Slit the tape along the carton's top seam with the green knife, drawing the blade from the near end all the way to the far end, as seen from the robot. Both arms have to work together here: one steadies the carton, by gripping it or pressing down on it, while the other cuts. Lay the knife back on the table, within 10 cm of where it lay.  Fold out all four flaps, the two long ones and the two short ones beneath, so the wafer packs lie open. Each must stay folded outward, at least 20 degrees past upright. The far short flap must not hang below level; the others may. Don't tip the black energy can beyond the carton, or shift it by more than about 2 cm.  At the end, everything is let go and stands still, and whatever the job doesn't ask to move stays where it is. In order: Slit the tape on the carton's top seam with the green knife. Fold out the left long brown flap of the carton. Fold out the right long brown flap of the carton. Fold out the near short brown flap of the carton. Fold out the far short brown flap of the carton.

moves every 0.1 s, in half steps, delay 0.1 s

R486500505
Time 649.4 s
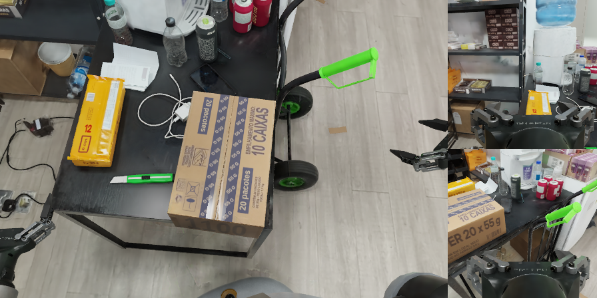C566 R597672336448560560575499566102e640634203 L399665302494524597600504506102e435678151

R475502511500496500500
R437504522502490500495e526468539
R412504535502488499495e537460560
R387512535499484498492
R379510541500482498494
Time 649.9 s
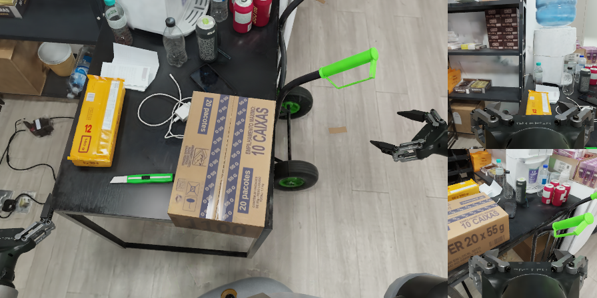C566 R581673344445560558571497571097e646629214 L399665302494524597600504506102e435678151

R375508543502482499492e538474620
R375506543502482499494e531464629
R377512535501482496492
R379510535499482498494
R379510527499482496492
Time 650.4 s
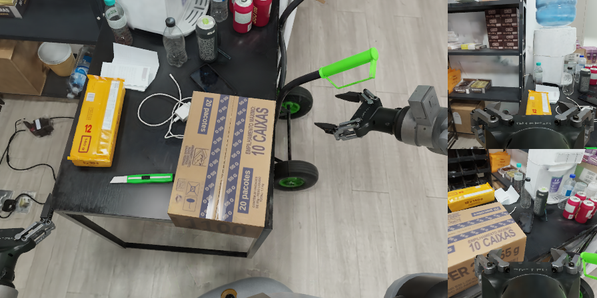C566 R550674355437560550559495580085e651624246 L399665302494524597600504506102e435678151

R381508525499482494495
R380508513497482493493
R383508509498484491495
R384508497498482491492
R383508491498482489494
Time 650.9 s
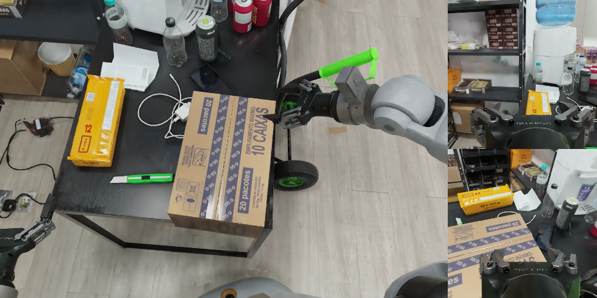C566 R520676359435564540547493588075e644618280 L399665302494524597600504506102e435678151

R383508483497482487492
R381506474495482486495
R382506468495482486493
R384504462495482485495
R383504454493482484493e380426593
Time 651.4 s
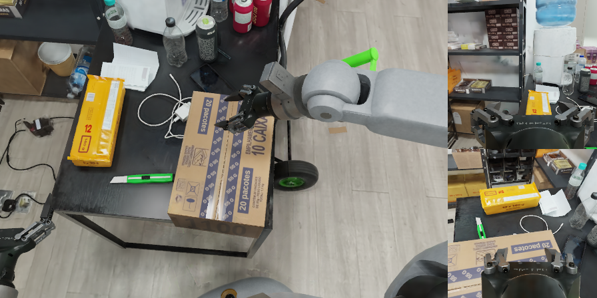C566 R490679351438574527532493594065e622609308 L399665302494524597600504506102e435678151

R384504452494482482495e364408579
R387506455496484481493
R387506455496484481495
R393518456496482483493e345424529
R402526465496484483495e351436514
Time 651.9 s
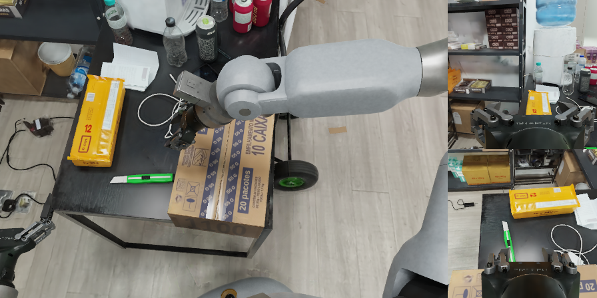C566 R461681337447584512516496599055e588593324 L399665302494524597600504506102e435678151

R420548475495486485495
R430562482497486487500
R449592488496490489500e396508504
R459606492496490491500e400512499
R477616503498490491500
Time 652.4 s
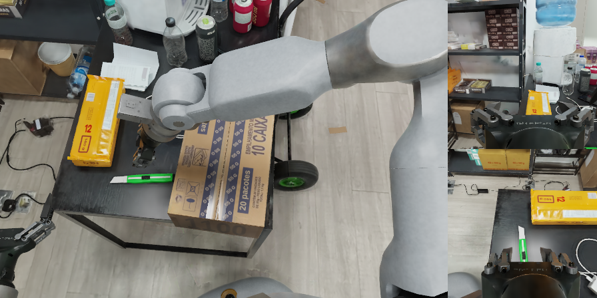C566 R444698332456590503503498600051e559591327 L399665302494524597600504506102e435678151

R478618507497492493500
R485604503497494493500
R485584501497494495500e451542501
R489554502e466526498
R495538505500498498500
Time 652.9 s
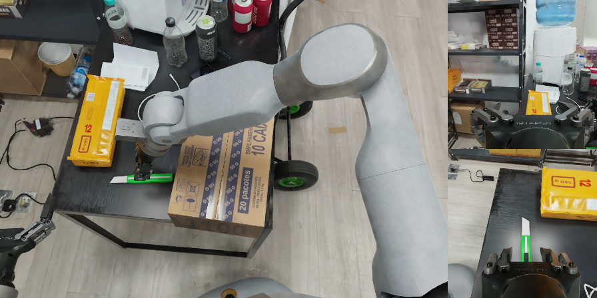C566 R439721332459591499497500600051e545600328 L399665302494524597600504506102e435678151

R498518501
R500508498
hold
hold
R500520500
R498538500
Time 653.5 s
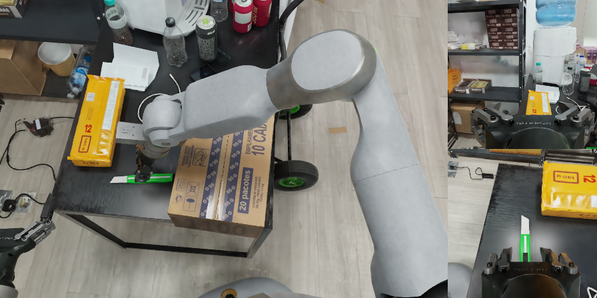C566 R439724333459591499496500600051e543604328 L399665302494524597600504506102e435678151

R499552498
R497552497
R496546499
R496538499e493538503
R498520501500502498460e500526502
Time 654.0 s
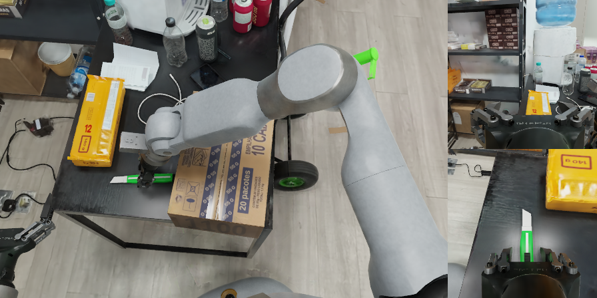C566 R438736333460592499496499600051e540610328 L399665302494524597600504506102e435678151

R498506500498502500460
R498498501500500500461
R500500500500500500476
R500500500500500500476
R500500500500500500476
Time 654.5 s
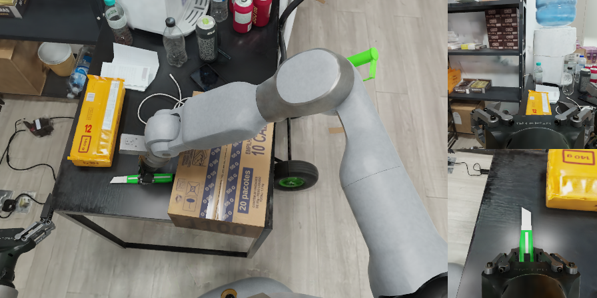C566 R438737332460592499496500600025e540611328 L399665302494524597600504506102e434677151

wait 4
R500486500
R500470500
R497428503505496503490 Le478466478
R497398505509492504490 Le470456472
R496376507519482505490 L500504498
R498368508529472507490
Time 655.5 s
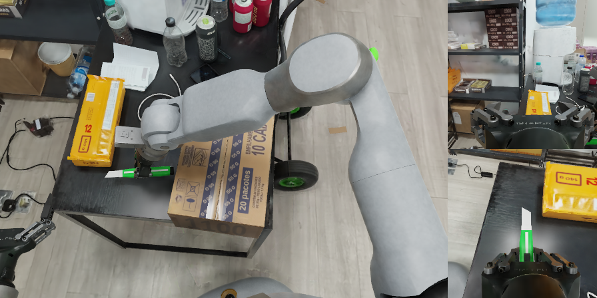C566 R438718334459591503490492599025e544600327 L399666302494524597600504505102e431673148

R499366504531470507490 Le474458478
R501368504529470507490 Le465448473
R506382499531470507490
R513396499531470507490
R528428486533468508490 Le475460484
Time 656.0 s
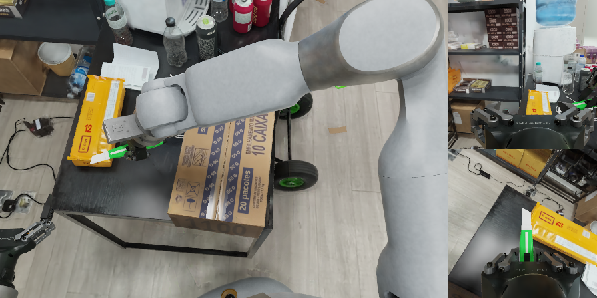C566 R438687335450585516465464586025e554578321 L399666302494524597600504505102e429668145

R539446482535466508490 Le470452481
R557474468536464506490
R563484468537462507490e571476486
R569496461537462507490e573486488 L517504506498508500496
R566496462537464509490 L536508513498516501500e454452495
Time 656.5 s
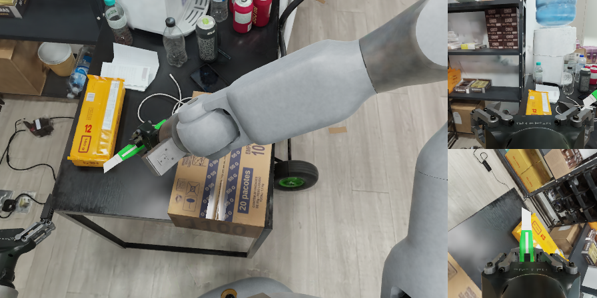C566 R449678331436572526446433551025e568567315 L401666303496524597600504503101e423662145

R567496460536464506490 L565518519493530503486e431442506
R568494465536464506490 L591530525489542504488
R567494467537464507490 L604530531488548505480
R567496467537464507490e556490478 L607532533486550505486
R567496467536464506490e555494478 L611532534486550505480
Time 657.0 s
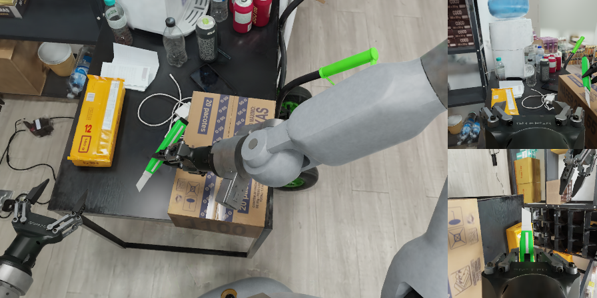C566 R464674321421557524442419502025e582563309 L424671309531533589593507465077e403648155

R568496471536466506490 L609534534489550504486
R567494470537466507490 L612534532489552504480
R566494472537466507490 L608538531486550505486
R568496475537466507490 L600538530486548507480
R543500492519484505490e527500488 L551532518490528506486
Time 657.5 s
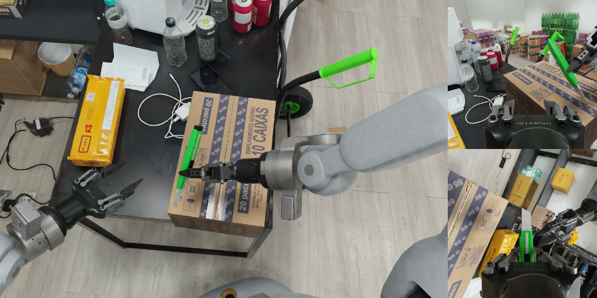C566 R479671312410543512457423454025e591560304 L455677318567542562566505425049e379619190

R541500491519484505490e529502488 L557536522488530505492
R551492475533468508490 L589542525487538503488
R564494480537466507490 L600540536492542506490
R544516486536470506490e527520506 L568558526493524503492
R526536488532474505490e528548531 L541564526498508500500
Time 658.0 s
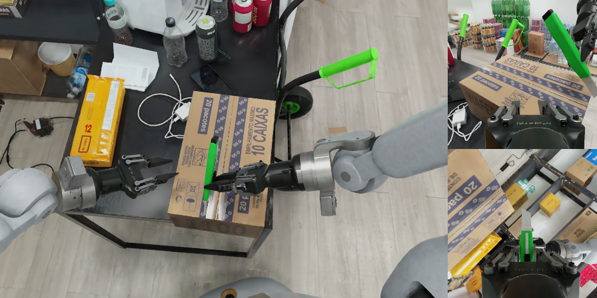C566 R490671305407536497478438425025e595561302 L473686323579550536541502409031e380593229

R512538491521482505490 L523558514
R505532495514488503490 L521542509
R503520497506494501490e517526514 L513520507
R502508500e525516500 L509508504
R499498506 L507502506
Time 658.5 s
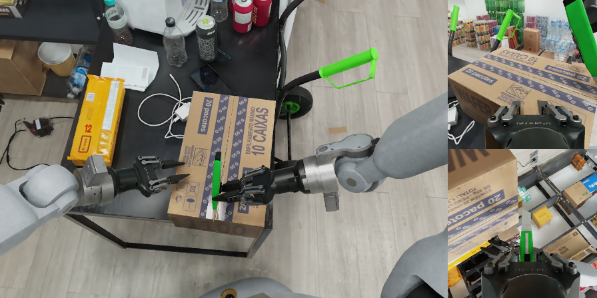C566 R492677303406533492488446416025e598568308 L476695325579550536540501409030e382596240

L507502504
L508502502
L508502502
L505502503
L503502503
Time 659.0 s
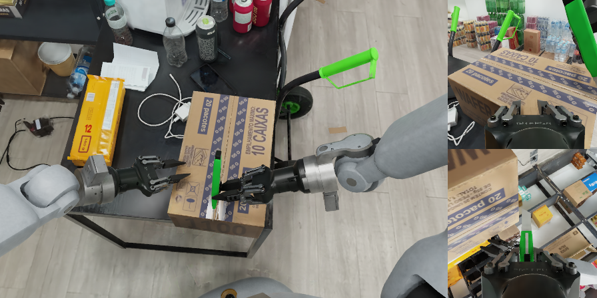C566 R492677303406533492488447416025e600569308 L476695325579549536541501409030e382596240

hold
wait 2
R504506501 L500508500
R508514502 L500518500
R505516503e541532499 L500522498
R503514503e557538495 L500518500
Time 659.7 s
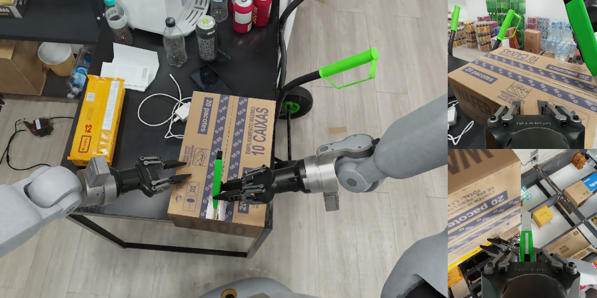C566 R493680303406534491488447416025e602571308 L477698325579549536541501409030e383597242

R498504508 L500510500
R499506506 L497510497
R499506512e542530489 L497510497
R502504517e555536484 L497508497
R505502538 L497508497
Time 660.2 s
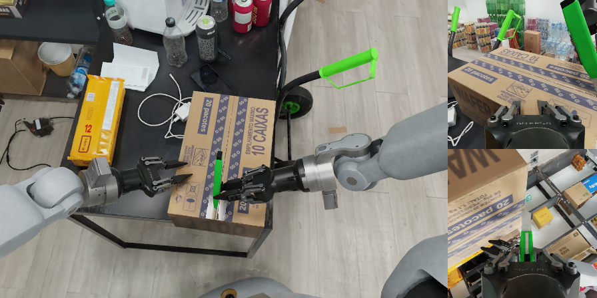C566 R493680306406533491489446416025e611578307 L477698326580548536541501409030e383598243

R507502547 L497508497
R509502558e522518493 L497508497
R510502562e524520493 L497508497
R510500570 L497508497
R509500568 L497508497
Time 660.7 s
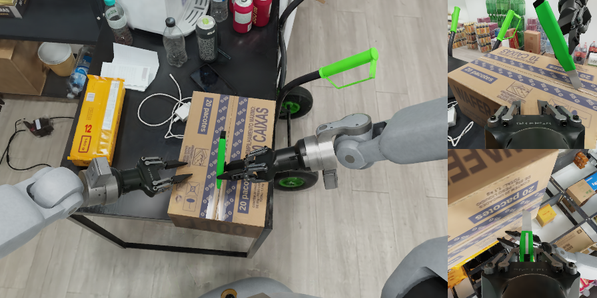C566 R495681319406533492488446417025e616583306 L477698326580548536541501409030e383598243

R509502566 L497508497
R509502566 L497508497
R509502566 L497508497
R509502566 L497508497
R510502564 L497508497
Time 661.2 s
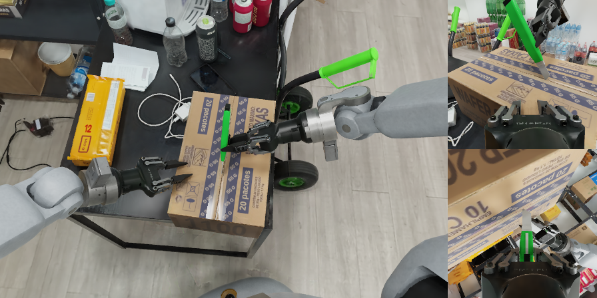C566 R497681336406533492488446417025e614585309 L477698326580548536541501409030e383598243

R509502566 L497508497
R509500566 L497508497
R509500566e490516514 L497508497
R509502566e490518514 L497508497
R509502566 L497508497
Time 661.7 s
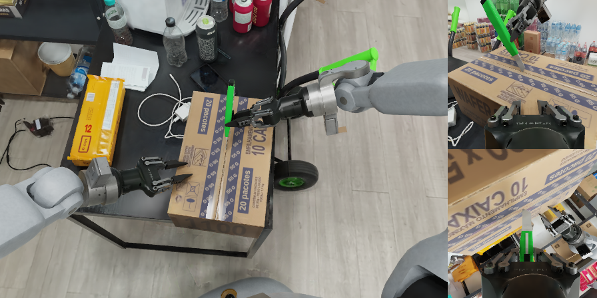C566 R500681352406533492488446417025e611588313 L477698326580548536541501409030e383598243

R509502566 L497508497
R509500566 L497508497
R509500566 L497508497
R507502565 L497508497
R507502565 L497508497
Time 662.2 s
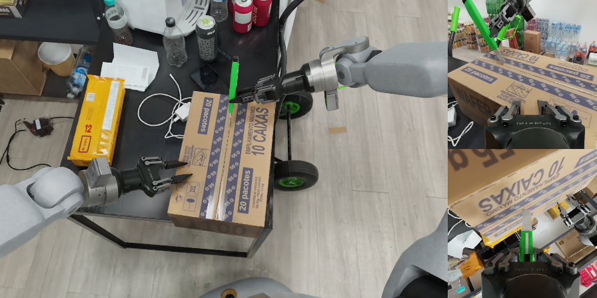C566 R502681368406533492488446417025e606593318 L477698326580548536541501409030e383598243

R510502564 L497508497
R509502566 L497508497
R509502566 L497508497
R507502559 L497508497
R508502555 L497508497
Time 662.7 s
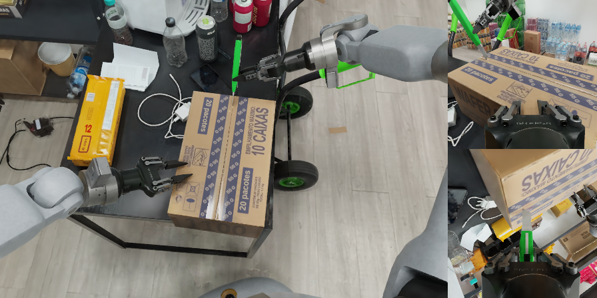C566 R504681384406533492488446417025e599599323 L477698326580548536541501409030e383598243

R504502544 L497508497
R504502536 L497508497
R502488519e504506501 L497508497
R500472508e514492493 L497508497
R499464504 L497508497
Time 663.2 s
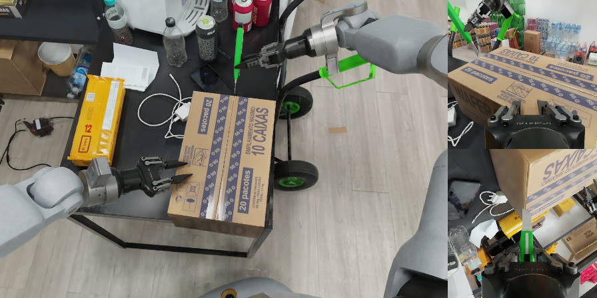C566 R506679391406534492488446417025e596602325 L477698326580548536541501409030e383598243

R500468502 L497508497
R498482500 L497508497
R499494498 L497508497
R501500496 L497508497
L497508497
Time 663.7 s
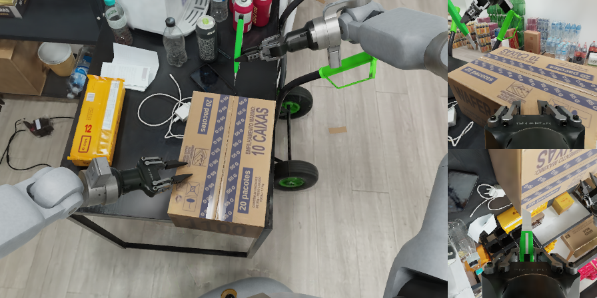C566 R505675391406533492488446416025e598599323 L477698326580548536541501409030e383598241

L497508497
L497508497
L497508497
L497508497
L497508497
L497508497
L497508497
L497508497
L497508497
R496494489498504500490 L493486494
R495488476494506499490 L489464493
R488474448486512497490 L471428483507506504500
R482466428482516496490 L457402473515512506500
R457472420472522497490 L432402459526518510500
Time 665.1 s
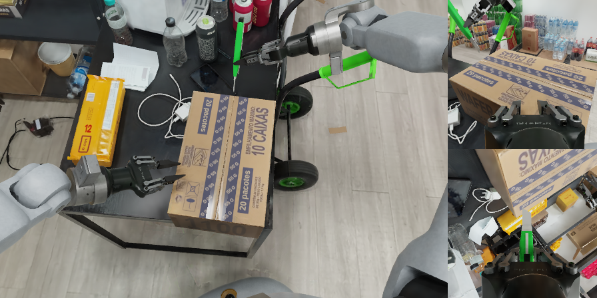C566 R504671383407536498479441422025e604592318 L470687322579551535537506407030e380596229

R439490428464530496490 L418412446534524514500
R429504428461532493490 L412416444536524513500
R425508433461532491490 L414414447536526513500
R421510434461532491490 L413414449536524515500
R419508436461532493490e483484502 L413414453538524515500
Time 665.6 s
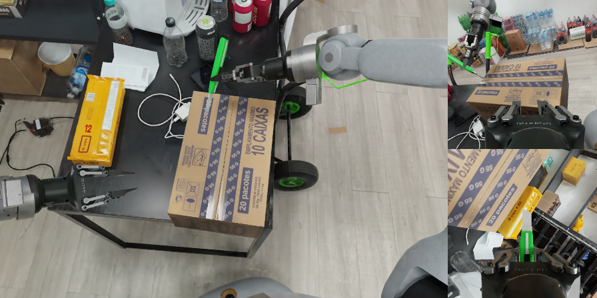C566 R488672371412545516453422459025e607583312 L447667306579553531510538408030e376604199

R421510436463532493490e473488508 L426424458534522512500
R420510438463532493490 L432432466530518511500
R421514436461530491490 L452448476521512507500
R422512439461532491490 L466460486516508504500
R422512440463532491490 L485478492510506502500
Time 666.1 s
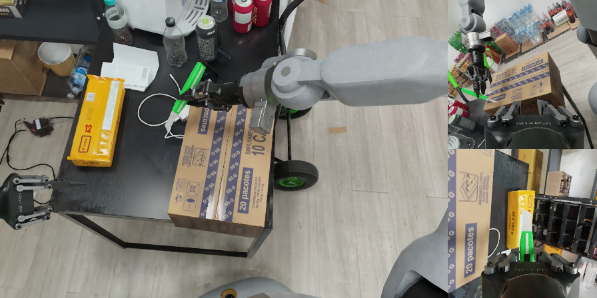C566 R469675359423558526442419508025e596579315 L432654297579554530493556417030e377620185

R420512438463530491490 L496486499
R421512442463532491490e428510528 L502492499
R420510446463534491490e425518530 L502492500
R418508446461534493490 L502494500
R418508446463532493490 L502494500
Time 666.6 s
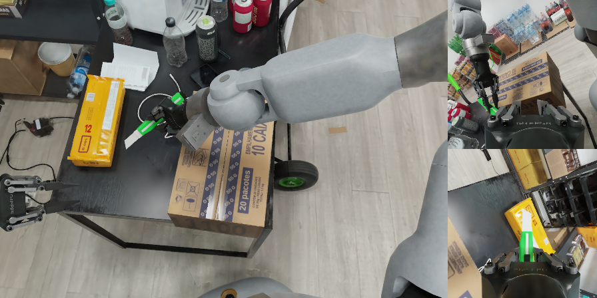C566 R451679345437574525446436554025e577580322 L431653297579554530492557418030e377621185

R429520454463534493490 L502494500
R435534460463534493490 L502496500
R454560471463534491490e421534512
R466578478464534494490e428538510
R486604490465534492490
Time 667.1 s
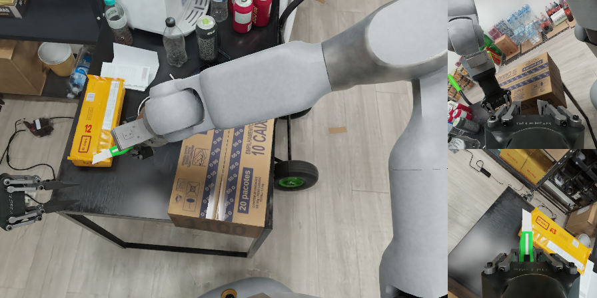C566 R438691335449585516466463586025e558589326 L431653297579554531492558419030e377621185

R496624493463534491490
R499630494463534491490
R500630492463534491490e453578507
R499614496471528493490e454560502
R500600502481520493490
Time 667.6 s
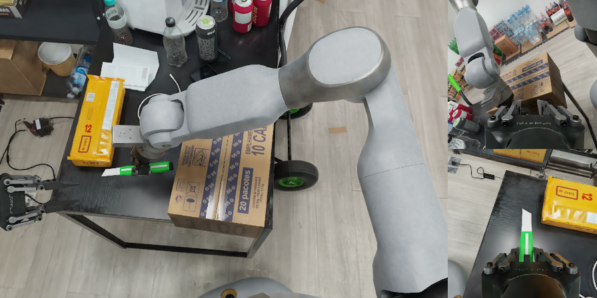C566 R438722332459591501492495600025e548607329 L431652297579554531492558419030e377621185

R500574502491512496490
R498556500
R496536499e479508495
R500532498e481502495
R502516500500500500521
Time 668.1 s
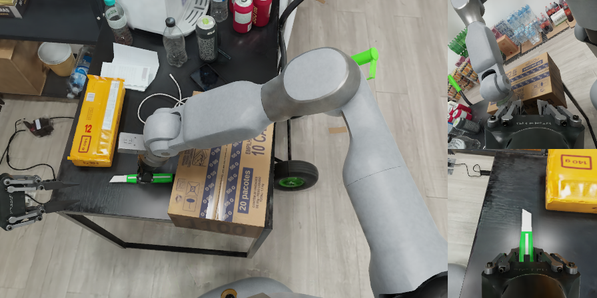C566 R438736332460592499497499600025e542614329 L431652297579554531492558419030e377621185

R500506500498500500521
R498502500498500501518
R498502500500500500506
R500502498
R501502496
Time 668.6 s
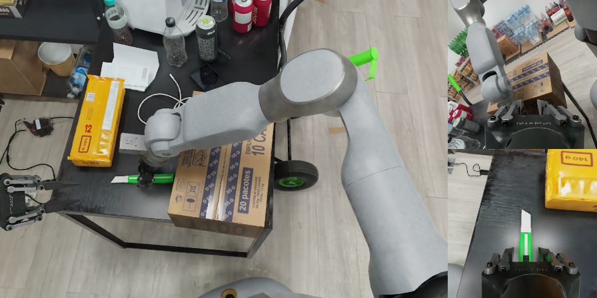C566 R438736332460592499497500600045e542613329 L431652297579554531492558419030e377621185

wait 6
R502484500
R506468499
R513428505501498502500
R521402505502496500500
R540388503508484500500
R556388499512474501500
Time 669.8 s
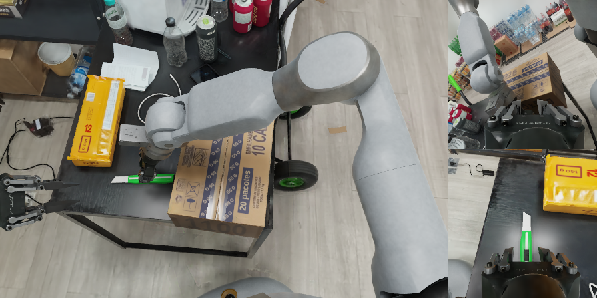C566 R443719332461592499491498600045e549601328 L431652297579554531492558419030e377621185

R566388497513472499500e558382473
R568390498513472499500e556380462
R569396502517470498500
R571404504517470498500
R566424501515466499500
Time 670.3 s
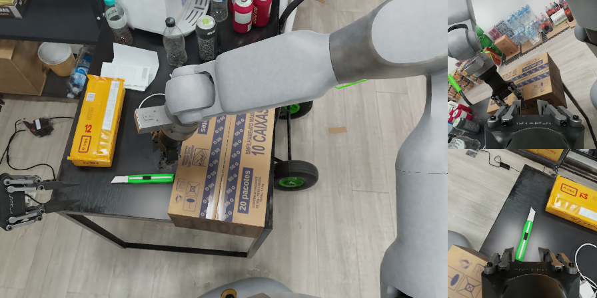C566 R460693331463593499464486592045e563576321 L431652297579553531492558419030e377621185

R562444506517464498500
R566472509519460496495e542460469
R565488511521456497495
R569500514519454496494
R567504514519452496500
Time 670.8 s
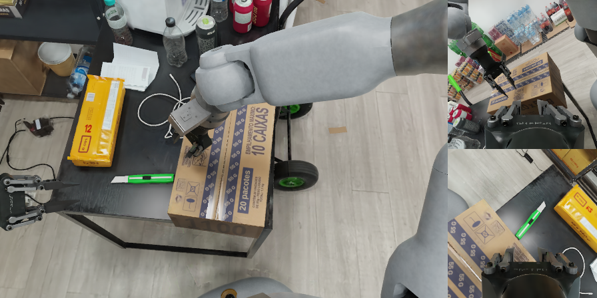C566 R476686334464593501431473567040e575566313 L431652297579553531492558419030e377621185

R566506516521454497494
R565506511521454497500
R565504511521454497494e553500486
R565504513519454496500e557506487
R547520509513468499500
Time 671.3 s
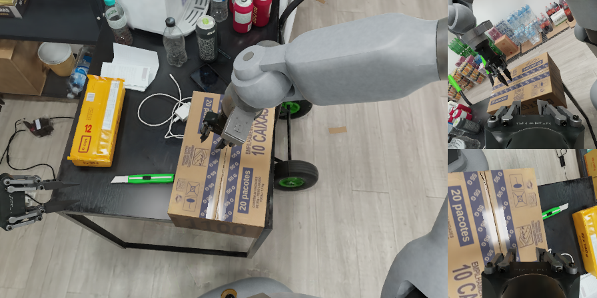C566 R492687338466594505409466523032e585564310 L431652297579553531492558419030e377621185

R529536507508480500500
R515542497502490499500
R505538497
R500522500
R502508500
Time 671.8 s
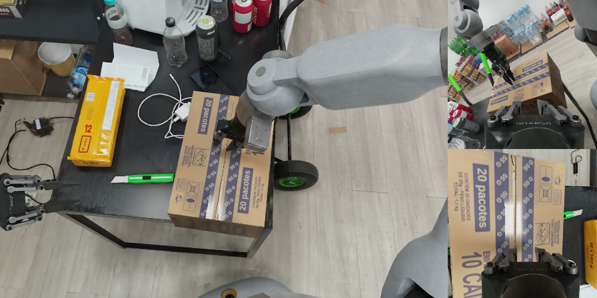C566 R496696338466594505407466514032e588567311 L431652297579553531492558419030e377621185

hold
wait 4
R500506502
R500512502
R500512500
R498510500
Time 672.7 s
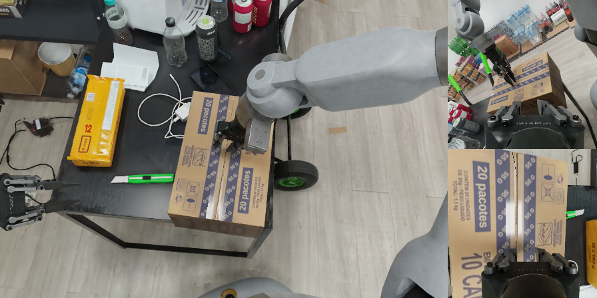C566 R496697338466594505407466514032e587568312 L431652297579553531492558419030e377621185

R498512500
R499508498
R496504499
R494502499
R492498500
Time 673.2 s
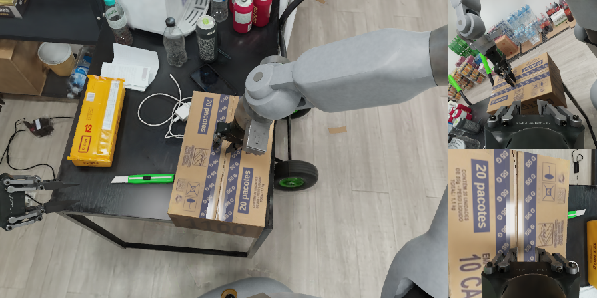C566 R495698339466594505407466514031e586569313 L431652297579553531492558419030e377621185

R492492500
R490486500
R487482501
R487478501
R485474501
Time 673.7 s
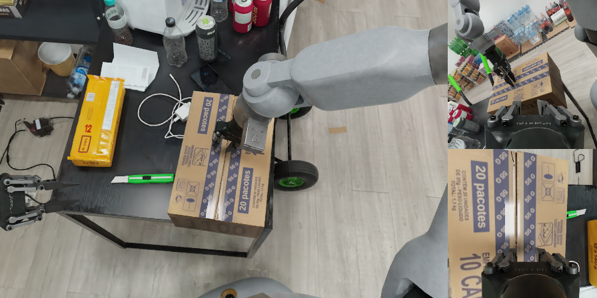C566 R495697339468594505407467514032e585568313 L431652297579553531492558419030e377621185

R485480501
R487488501
R490492500
R490492500
R492494500
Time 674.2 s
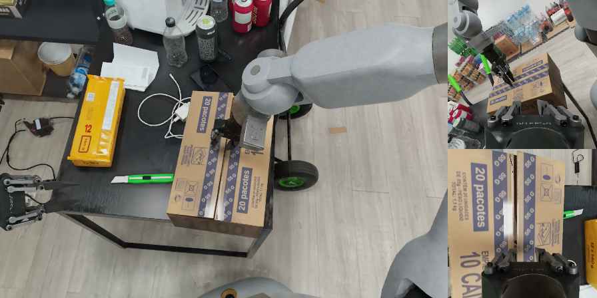C566 R494694339467594505407466514032e586567312 L431652297579553531492558419030e377621185

R494496501
R496498499
hold
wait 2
R509502498501500504500
R519504496502500509500
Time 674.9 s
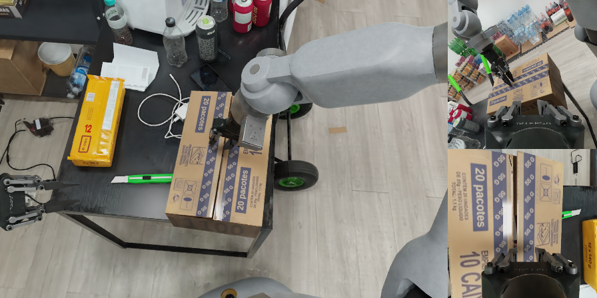C566 R493694339465593506408464513032e589568311 L431652297579553531492558419030e377621185

R528506496503500521500
R534510494503500530500
R533514489500502533500
R523512489500502533500
R515514489500502533500
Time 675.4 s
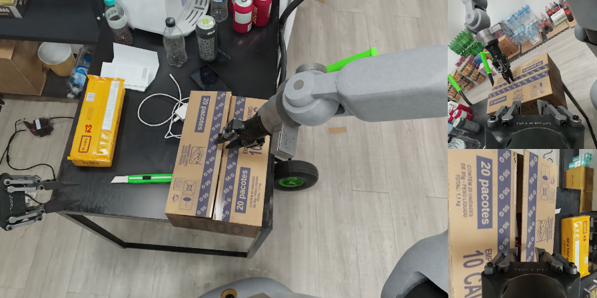C566 R496692340439579510422439510032e607576308 L431652297579553531492558419030e377621185

R509516490500502533500
R498518491499502520500e541554499
R489518493498502510500e512534509
R482506498
R490508500
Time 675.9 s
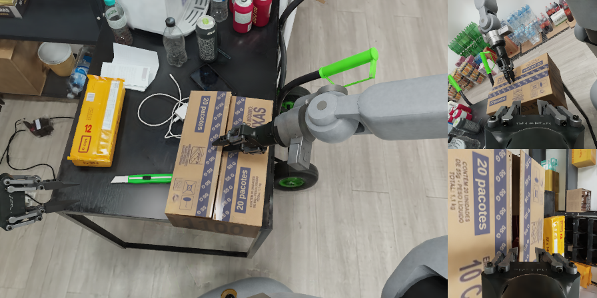C566 R493693339426566512435425509032e617586307 L431652297579553531492558419030e377621185

R490488500
R492474500
R477450503
R467440502
R450438505
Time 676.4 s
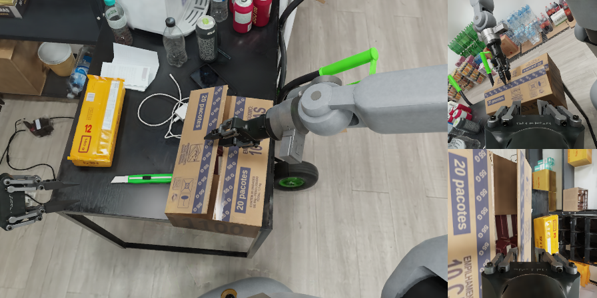C566 R487683340426566511435425510032e613583308 L431652297579553531492558419030e377621185

R440446509
R429462512e447486526
R421476514e436494534
R417498513
R417514513
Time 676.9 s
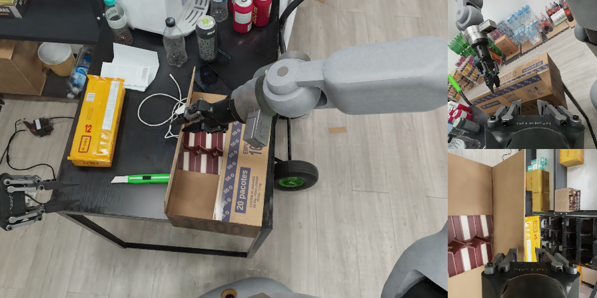C566 R467672343425566512435425510032e599578314 L431652297579553531492558419030e377621185

R425534511
R434546511
R455546508
R470538507
R507514506503496497500
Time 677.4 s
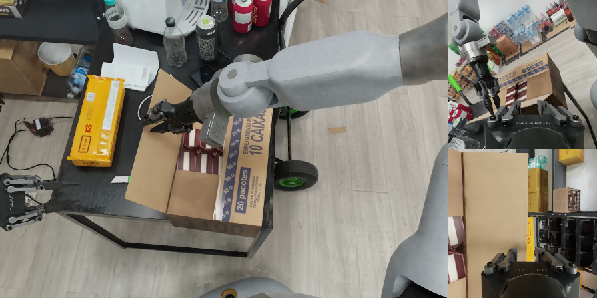C566 R450679345425566511435425509032e586580320 L431652297579553531492558419030e377621185

R536494504507492497500e537502492
R576470510515484497500e580492474
R601458507519476498500
R620456516523472497500
R625462517525470498500
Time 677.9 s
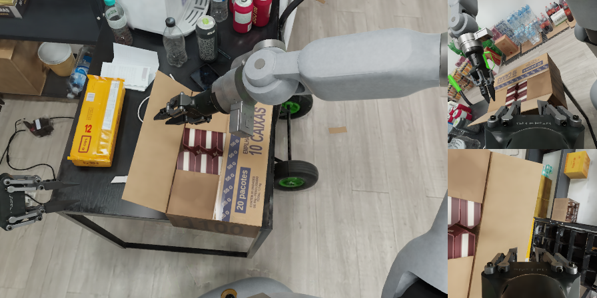C566 R468669346424564506435425484032e600581314 L431652297579553531492558419030e377620185

R630474522529468499500 L514506510505502503500
R634484525531464499500 L528512519513506507500
R635490528531464499500e602560444 L558530532522516513500
R634488534531464501500e589562443 L578540545531520518500
R632486533530464503500 L594548547534524520500e494426560
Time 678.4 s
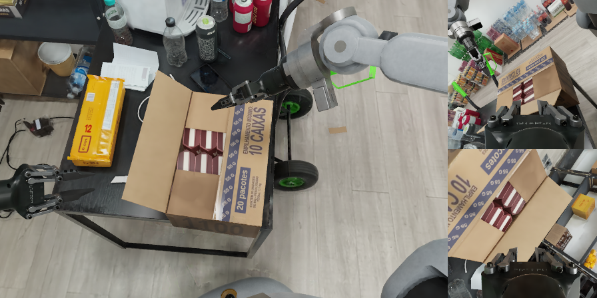C566 R500663349423564496451436441032e625588299 L441656306576555534480570432030e377612192

R631486535533466501500 L601548550536526521500
R630486535531466501500 L605546553536528521500
R626484532531466501500e525502465 L603546553536526521500
R610488532529472501500e513484472 L600548554536524521500
R598494527523478499500 L602546555538526521500
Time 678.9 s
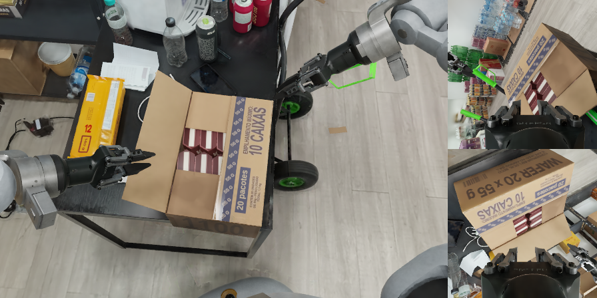C566 R531658355425565487478458412032e636596290 L466668322572557538452582468030e378596214

R571500521515484499500 L602544557538526521500
R551502520511490498500 L601544559539526519500
R526506510507496497500 L591546550533522518500e531508612
R509506506 L578550545527516515500
R503510503e494484499 L562556527517510508500
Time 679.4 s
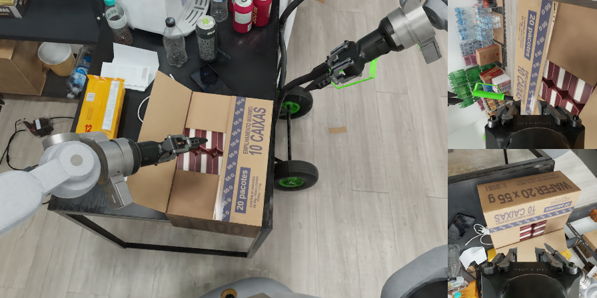C566 R541656357426566486487466407032e637594287 L490680336571557543435576507030e384594241

R503510503e494480501 L547564509507506504500
R505510503 L528554503
R505510503 L519540498
R504508501 L506522501
R502504500 L500510500
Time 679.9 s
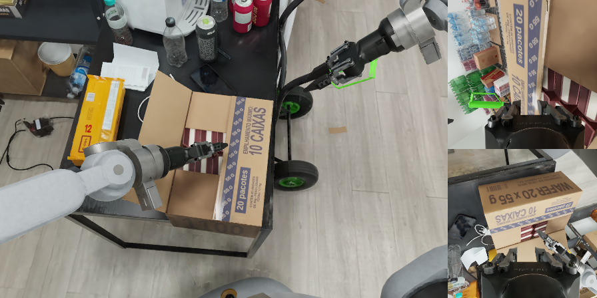C566 R542657357426566486487466407032e637593287 L498691337571556542434575511030e388599253

L497502503
hold
hold
hold
hold
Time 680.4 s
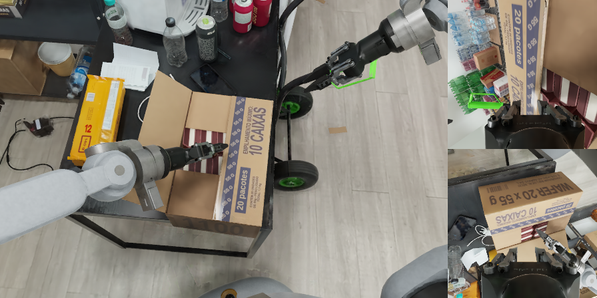C566 R542658358426566486486466407032e637592287 L498691337571556543434574511030e388600254

hold
L503518497
L507536496
L510534492
L511520496
L515506499
Re494486501 L517502496
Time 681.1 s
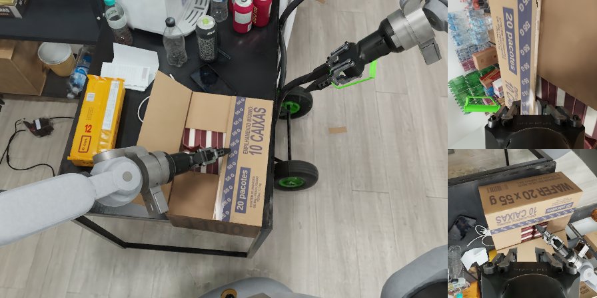C566 R542658358426566486486466407032e637592287 L501697337571556543434574511030e390601257

Re494484501 L514492495
L511480496
L515460497
L519448496
L530436493
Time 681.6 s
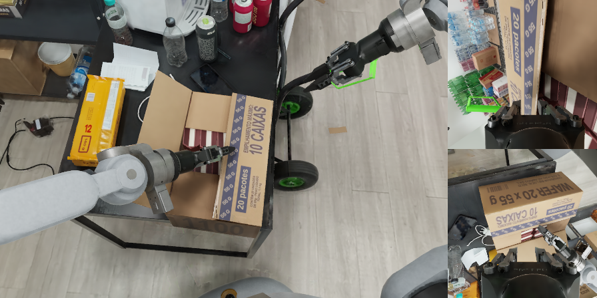C566 R542657358426566486487466407032e636590287 L504691336570557543434574510030e391599257

L537430492
L558428489
Re494484501 L574432484
Re494484501 L585446481
L588458484
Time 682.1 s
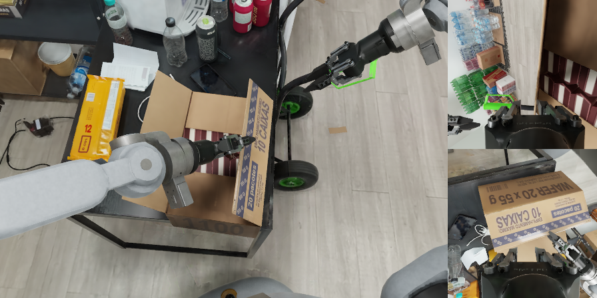C566 R542657357426566486486466407032e636589287 L518676335570557543434574510030e396592261

L595482481
L597498482
L587520479
L577532485
L553532492
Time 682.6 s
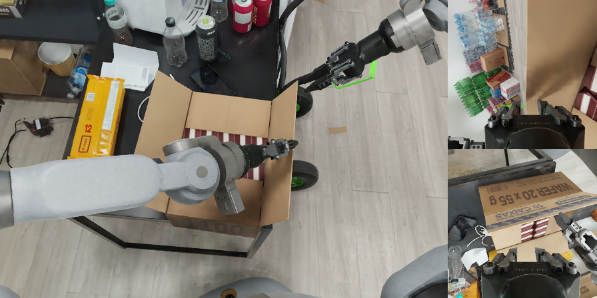C566 R542658357426566486486466407032e635589287 L540677331571556543434574511030e408592274

L538524495
L499504504495494497500
L470490505489490493500
Re494488501 L428476516482482488500
Re494488501 L406468517477478484500
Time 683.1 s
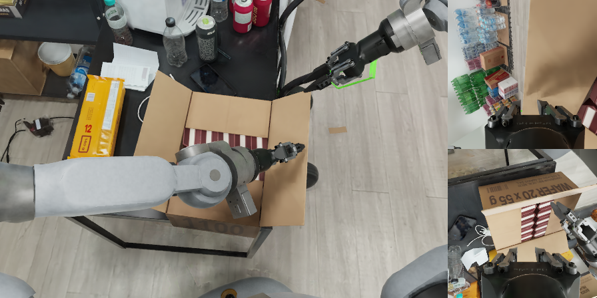C566 R542657357426566486487466407032e635588288 L537679331570557543437578500030e407596274

R488512489496500499500 L398470523474472481500
R473520477492498498500 L402476522472472481500
R447538455484496496500 L410498526470470481500
R430550440479494495500 L411514537468468478500
R419564425475492494500 L418530536466468478500
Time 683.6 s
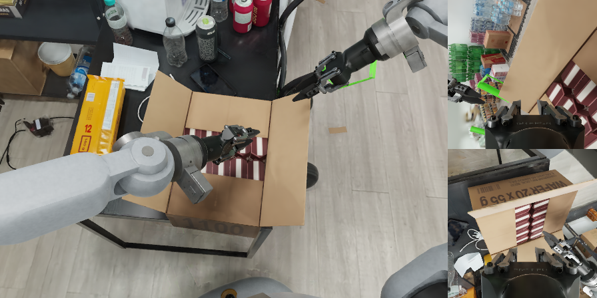C566 R532664350428566479487457410032e630586293 L513676338569556546457582462030e391600258

R415566425475492494500 L414536541466464478500
R415566423473492494500 L419538540466466478500
R417566423473494494500e425486565 L421540541468466478500
R421568426475494494500e421492566 L445546542479476485500
R427568427477492493500 L470556538489488493500
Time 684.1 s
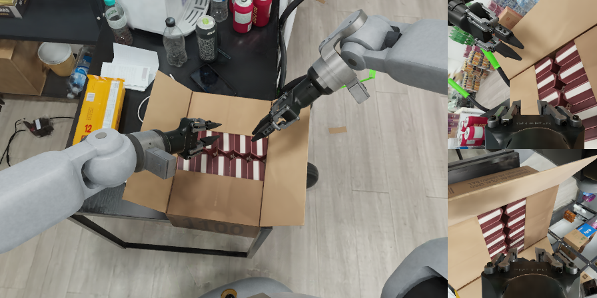C566 R510680332432562461489439422032e616585306 L494687348566557549487573432030e386608252

R449568439485494494500 L491548529495496497500
R469566450490496498500 L499538522
R485554466494500499500 L499518514
R493542476 L499506504
R497520487
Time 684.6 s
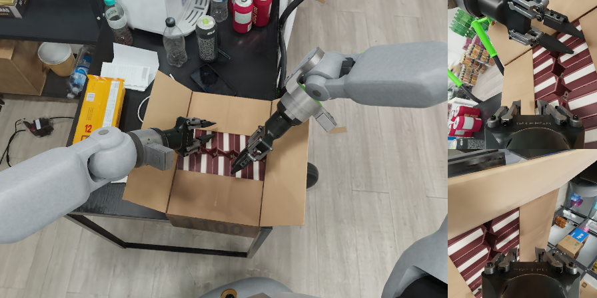C566 R502694322435561454489433426032e607588315 L493695352566558549490571430030e387612256

R499506494
hold
hold
R499508498 L501504502
R497514493 L503508507
R499516487 L502512509
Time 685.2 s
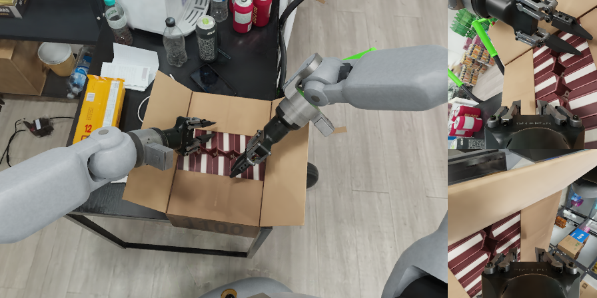C566 R502696321435561454489433426032e607589316 L493696353566557549490571430030e388612257

R499514487 L502510511
R499508485 L501508513e511488515
R500508482 L503504515e514484518
R504504484 L499498512
R505500487 L498494510
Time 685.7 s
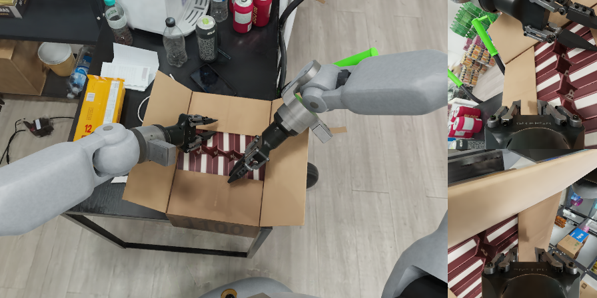C566 R501697317434560454490433426031e607589316 L494697356566557549490571431030e390611259

R504492491 L498488508
R501484494 L500480508
R498470489 L503466515
R500462484 L503456521
R496446472 L505440532
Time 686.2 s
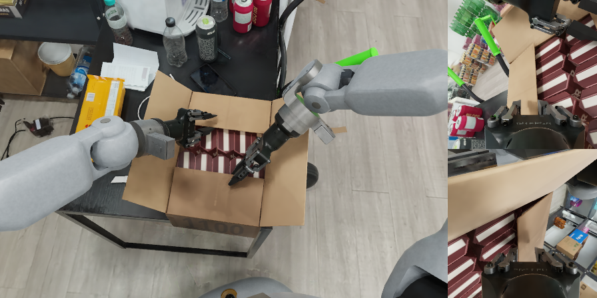C566 R501691315435561454489433426031e610586312 L494692358566558548490571430030e391608261

R496436464 L505432538
R493434449 L508428553
R492438437 L509432566
R490450422 L510446580
R488462413e512466466 L508456588
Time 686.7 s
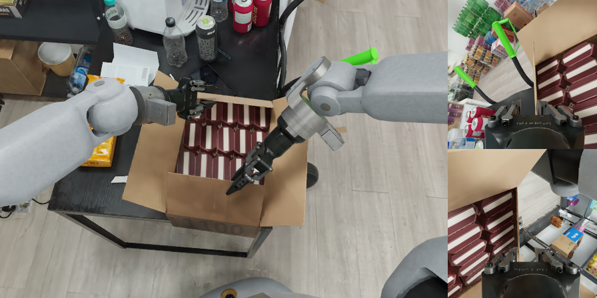C566 R499676302435561455489433426031e616580304 L497676371566558548489571430030e397604266

R489482405e504470474 L507480594
R491498406 L506494598
R492516410 L504514589
R491526418 L501522582
R494526437 L500526562
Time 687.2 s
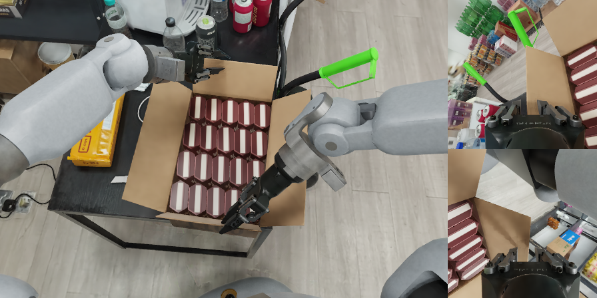C566 R496677281435561455489434426031e618576300 L500677393566558548489571430030e408606278

R499522452 L498520545
R513500487 L483496512
R527480508 L472476489
R530462528500502502520 L464458477500498500521
R533456533500502500520 L468452472500500500521
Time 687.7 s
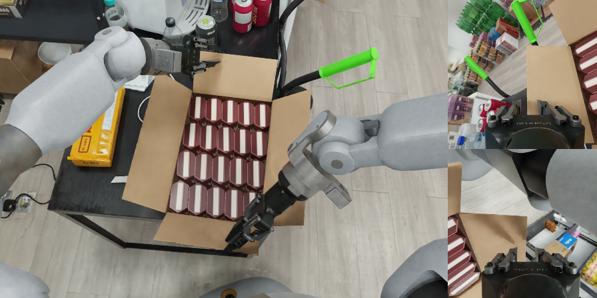C566 R500675277436560453490433427037e621577297 L494675395565558549490571430036e410607279

R529452534502504500540 L474450471500502498540
R528450531501502502535 L473450475500500498534
R523456524500502502540e509466455 L478456478500500500540
R519464525500504500528e491452461 L482460481500500500528
R513484515502502499517 L493478488500502500516
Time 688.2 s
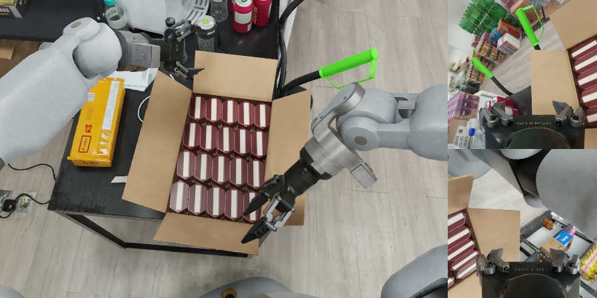C566 R507664282435560453490432427096e628575286 L488664390565557549490571430096e403601273

R504496509502502500506 L497494495500500500505
hold
hold
hold
hold
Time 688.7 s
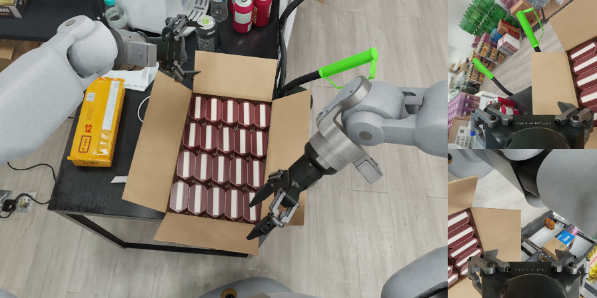C566 R508663283435561454490433426101e628572284 L488664389566557549490571430101e402600271

hold
hold
hold
hold
hold
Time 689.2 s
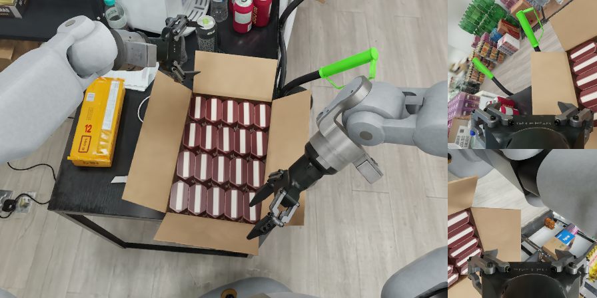C566 R508663284435560454490433426101e628572284 L487664389565558549490571430101e402600271

hold
hold
hold
hold
hold
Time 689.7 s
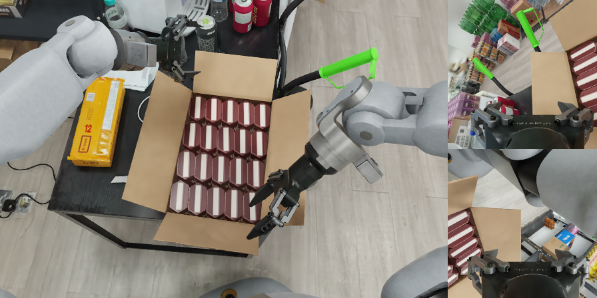C566 R508663284435560454489433426101e628572284 L487663389565558549490571430101e402600271

hold
hold
hold
hold
hold
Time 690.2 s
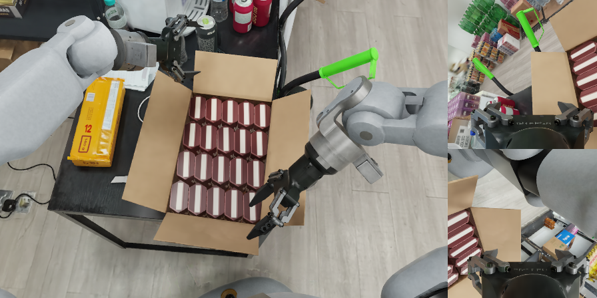C566 R508663284435560454490433426101e628572284 L487663389565558549490571430101e402600271

done
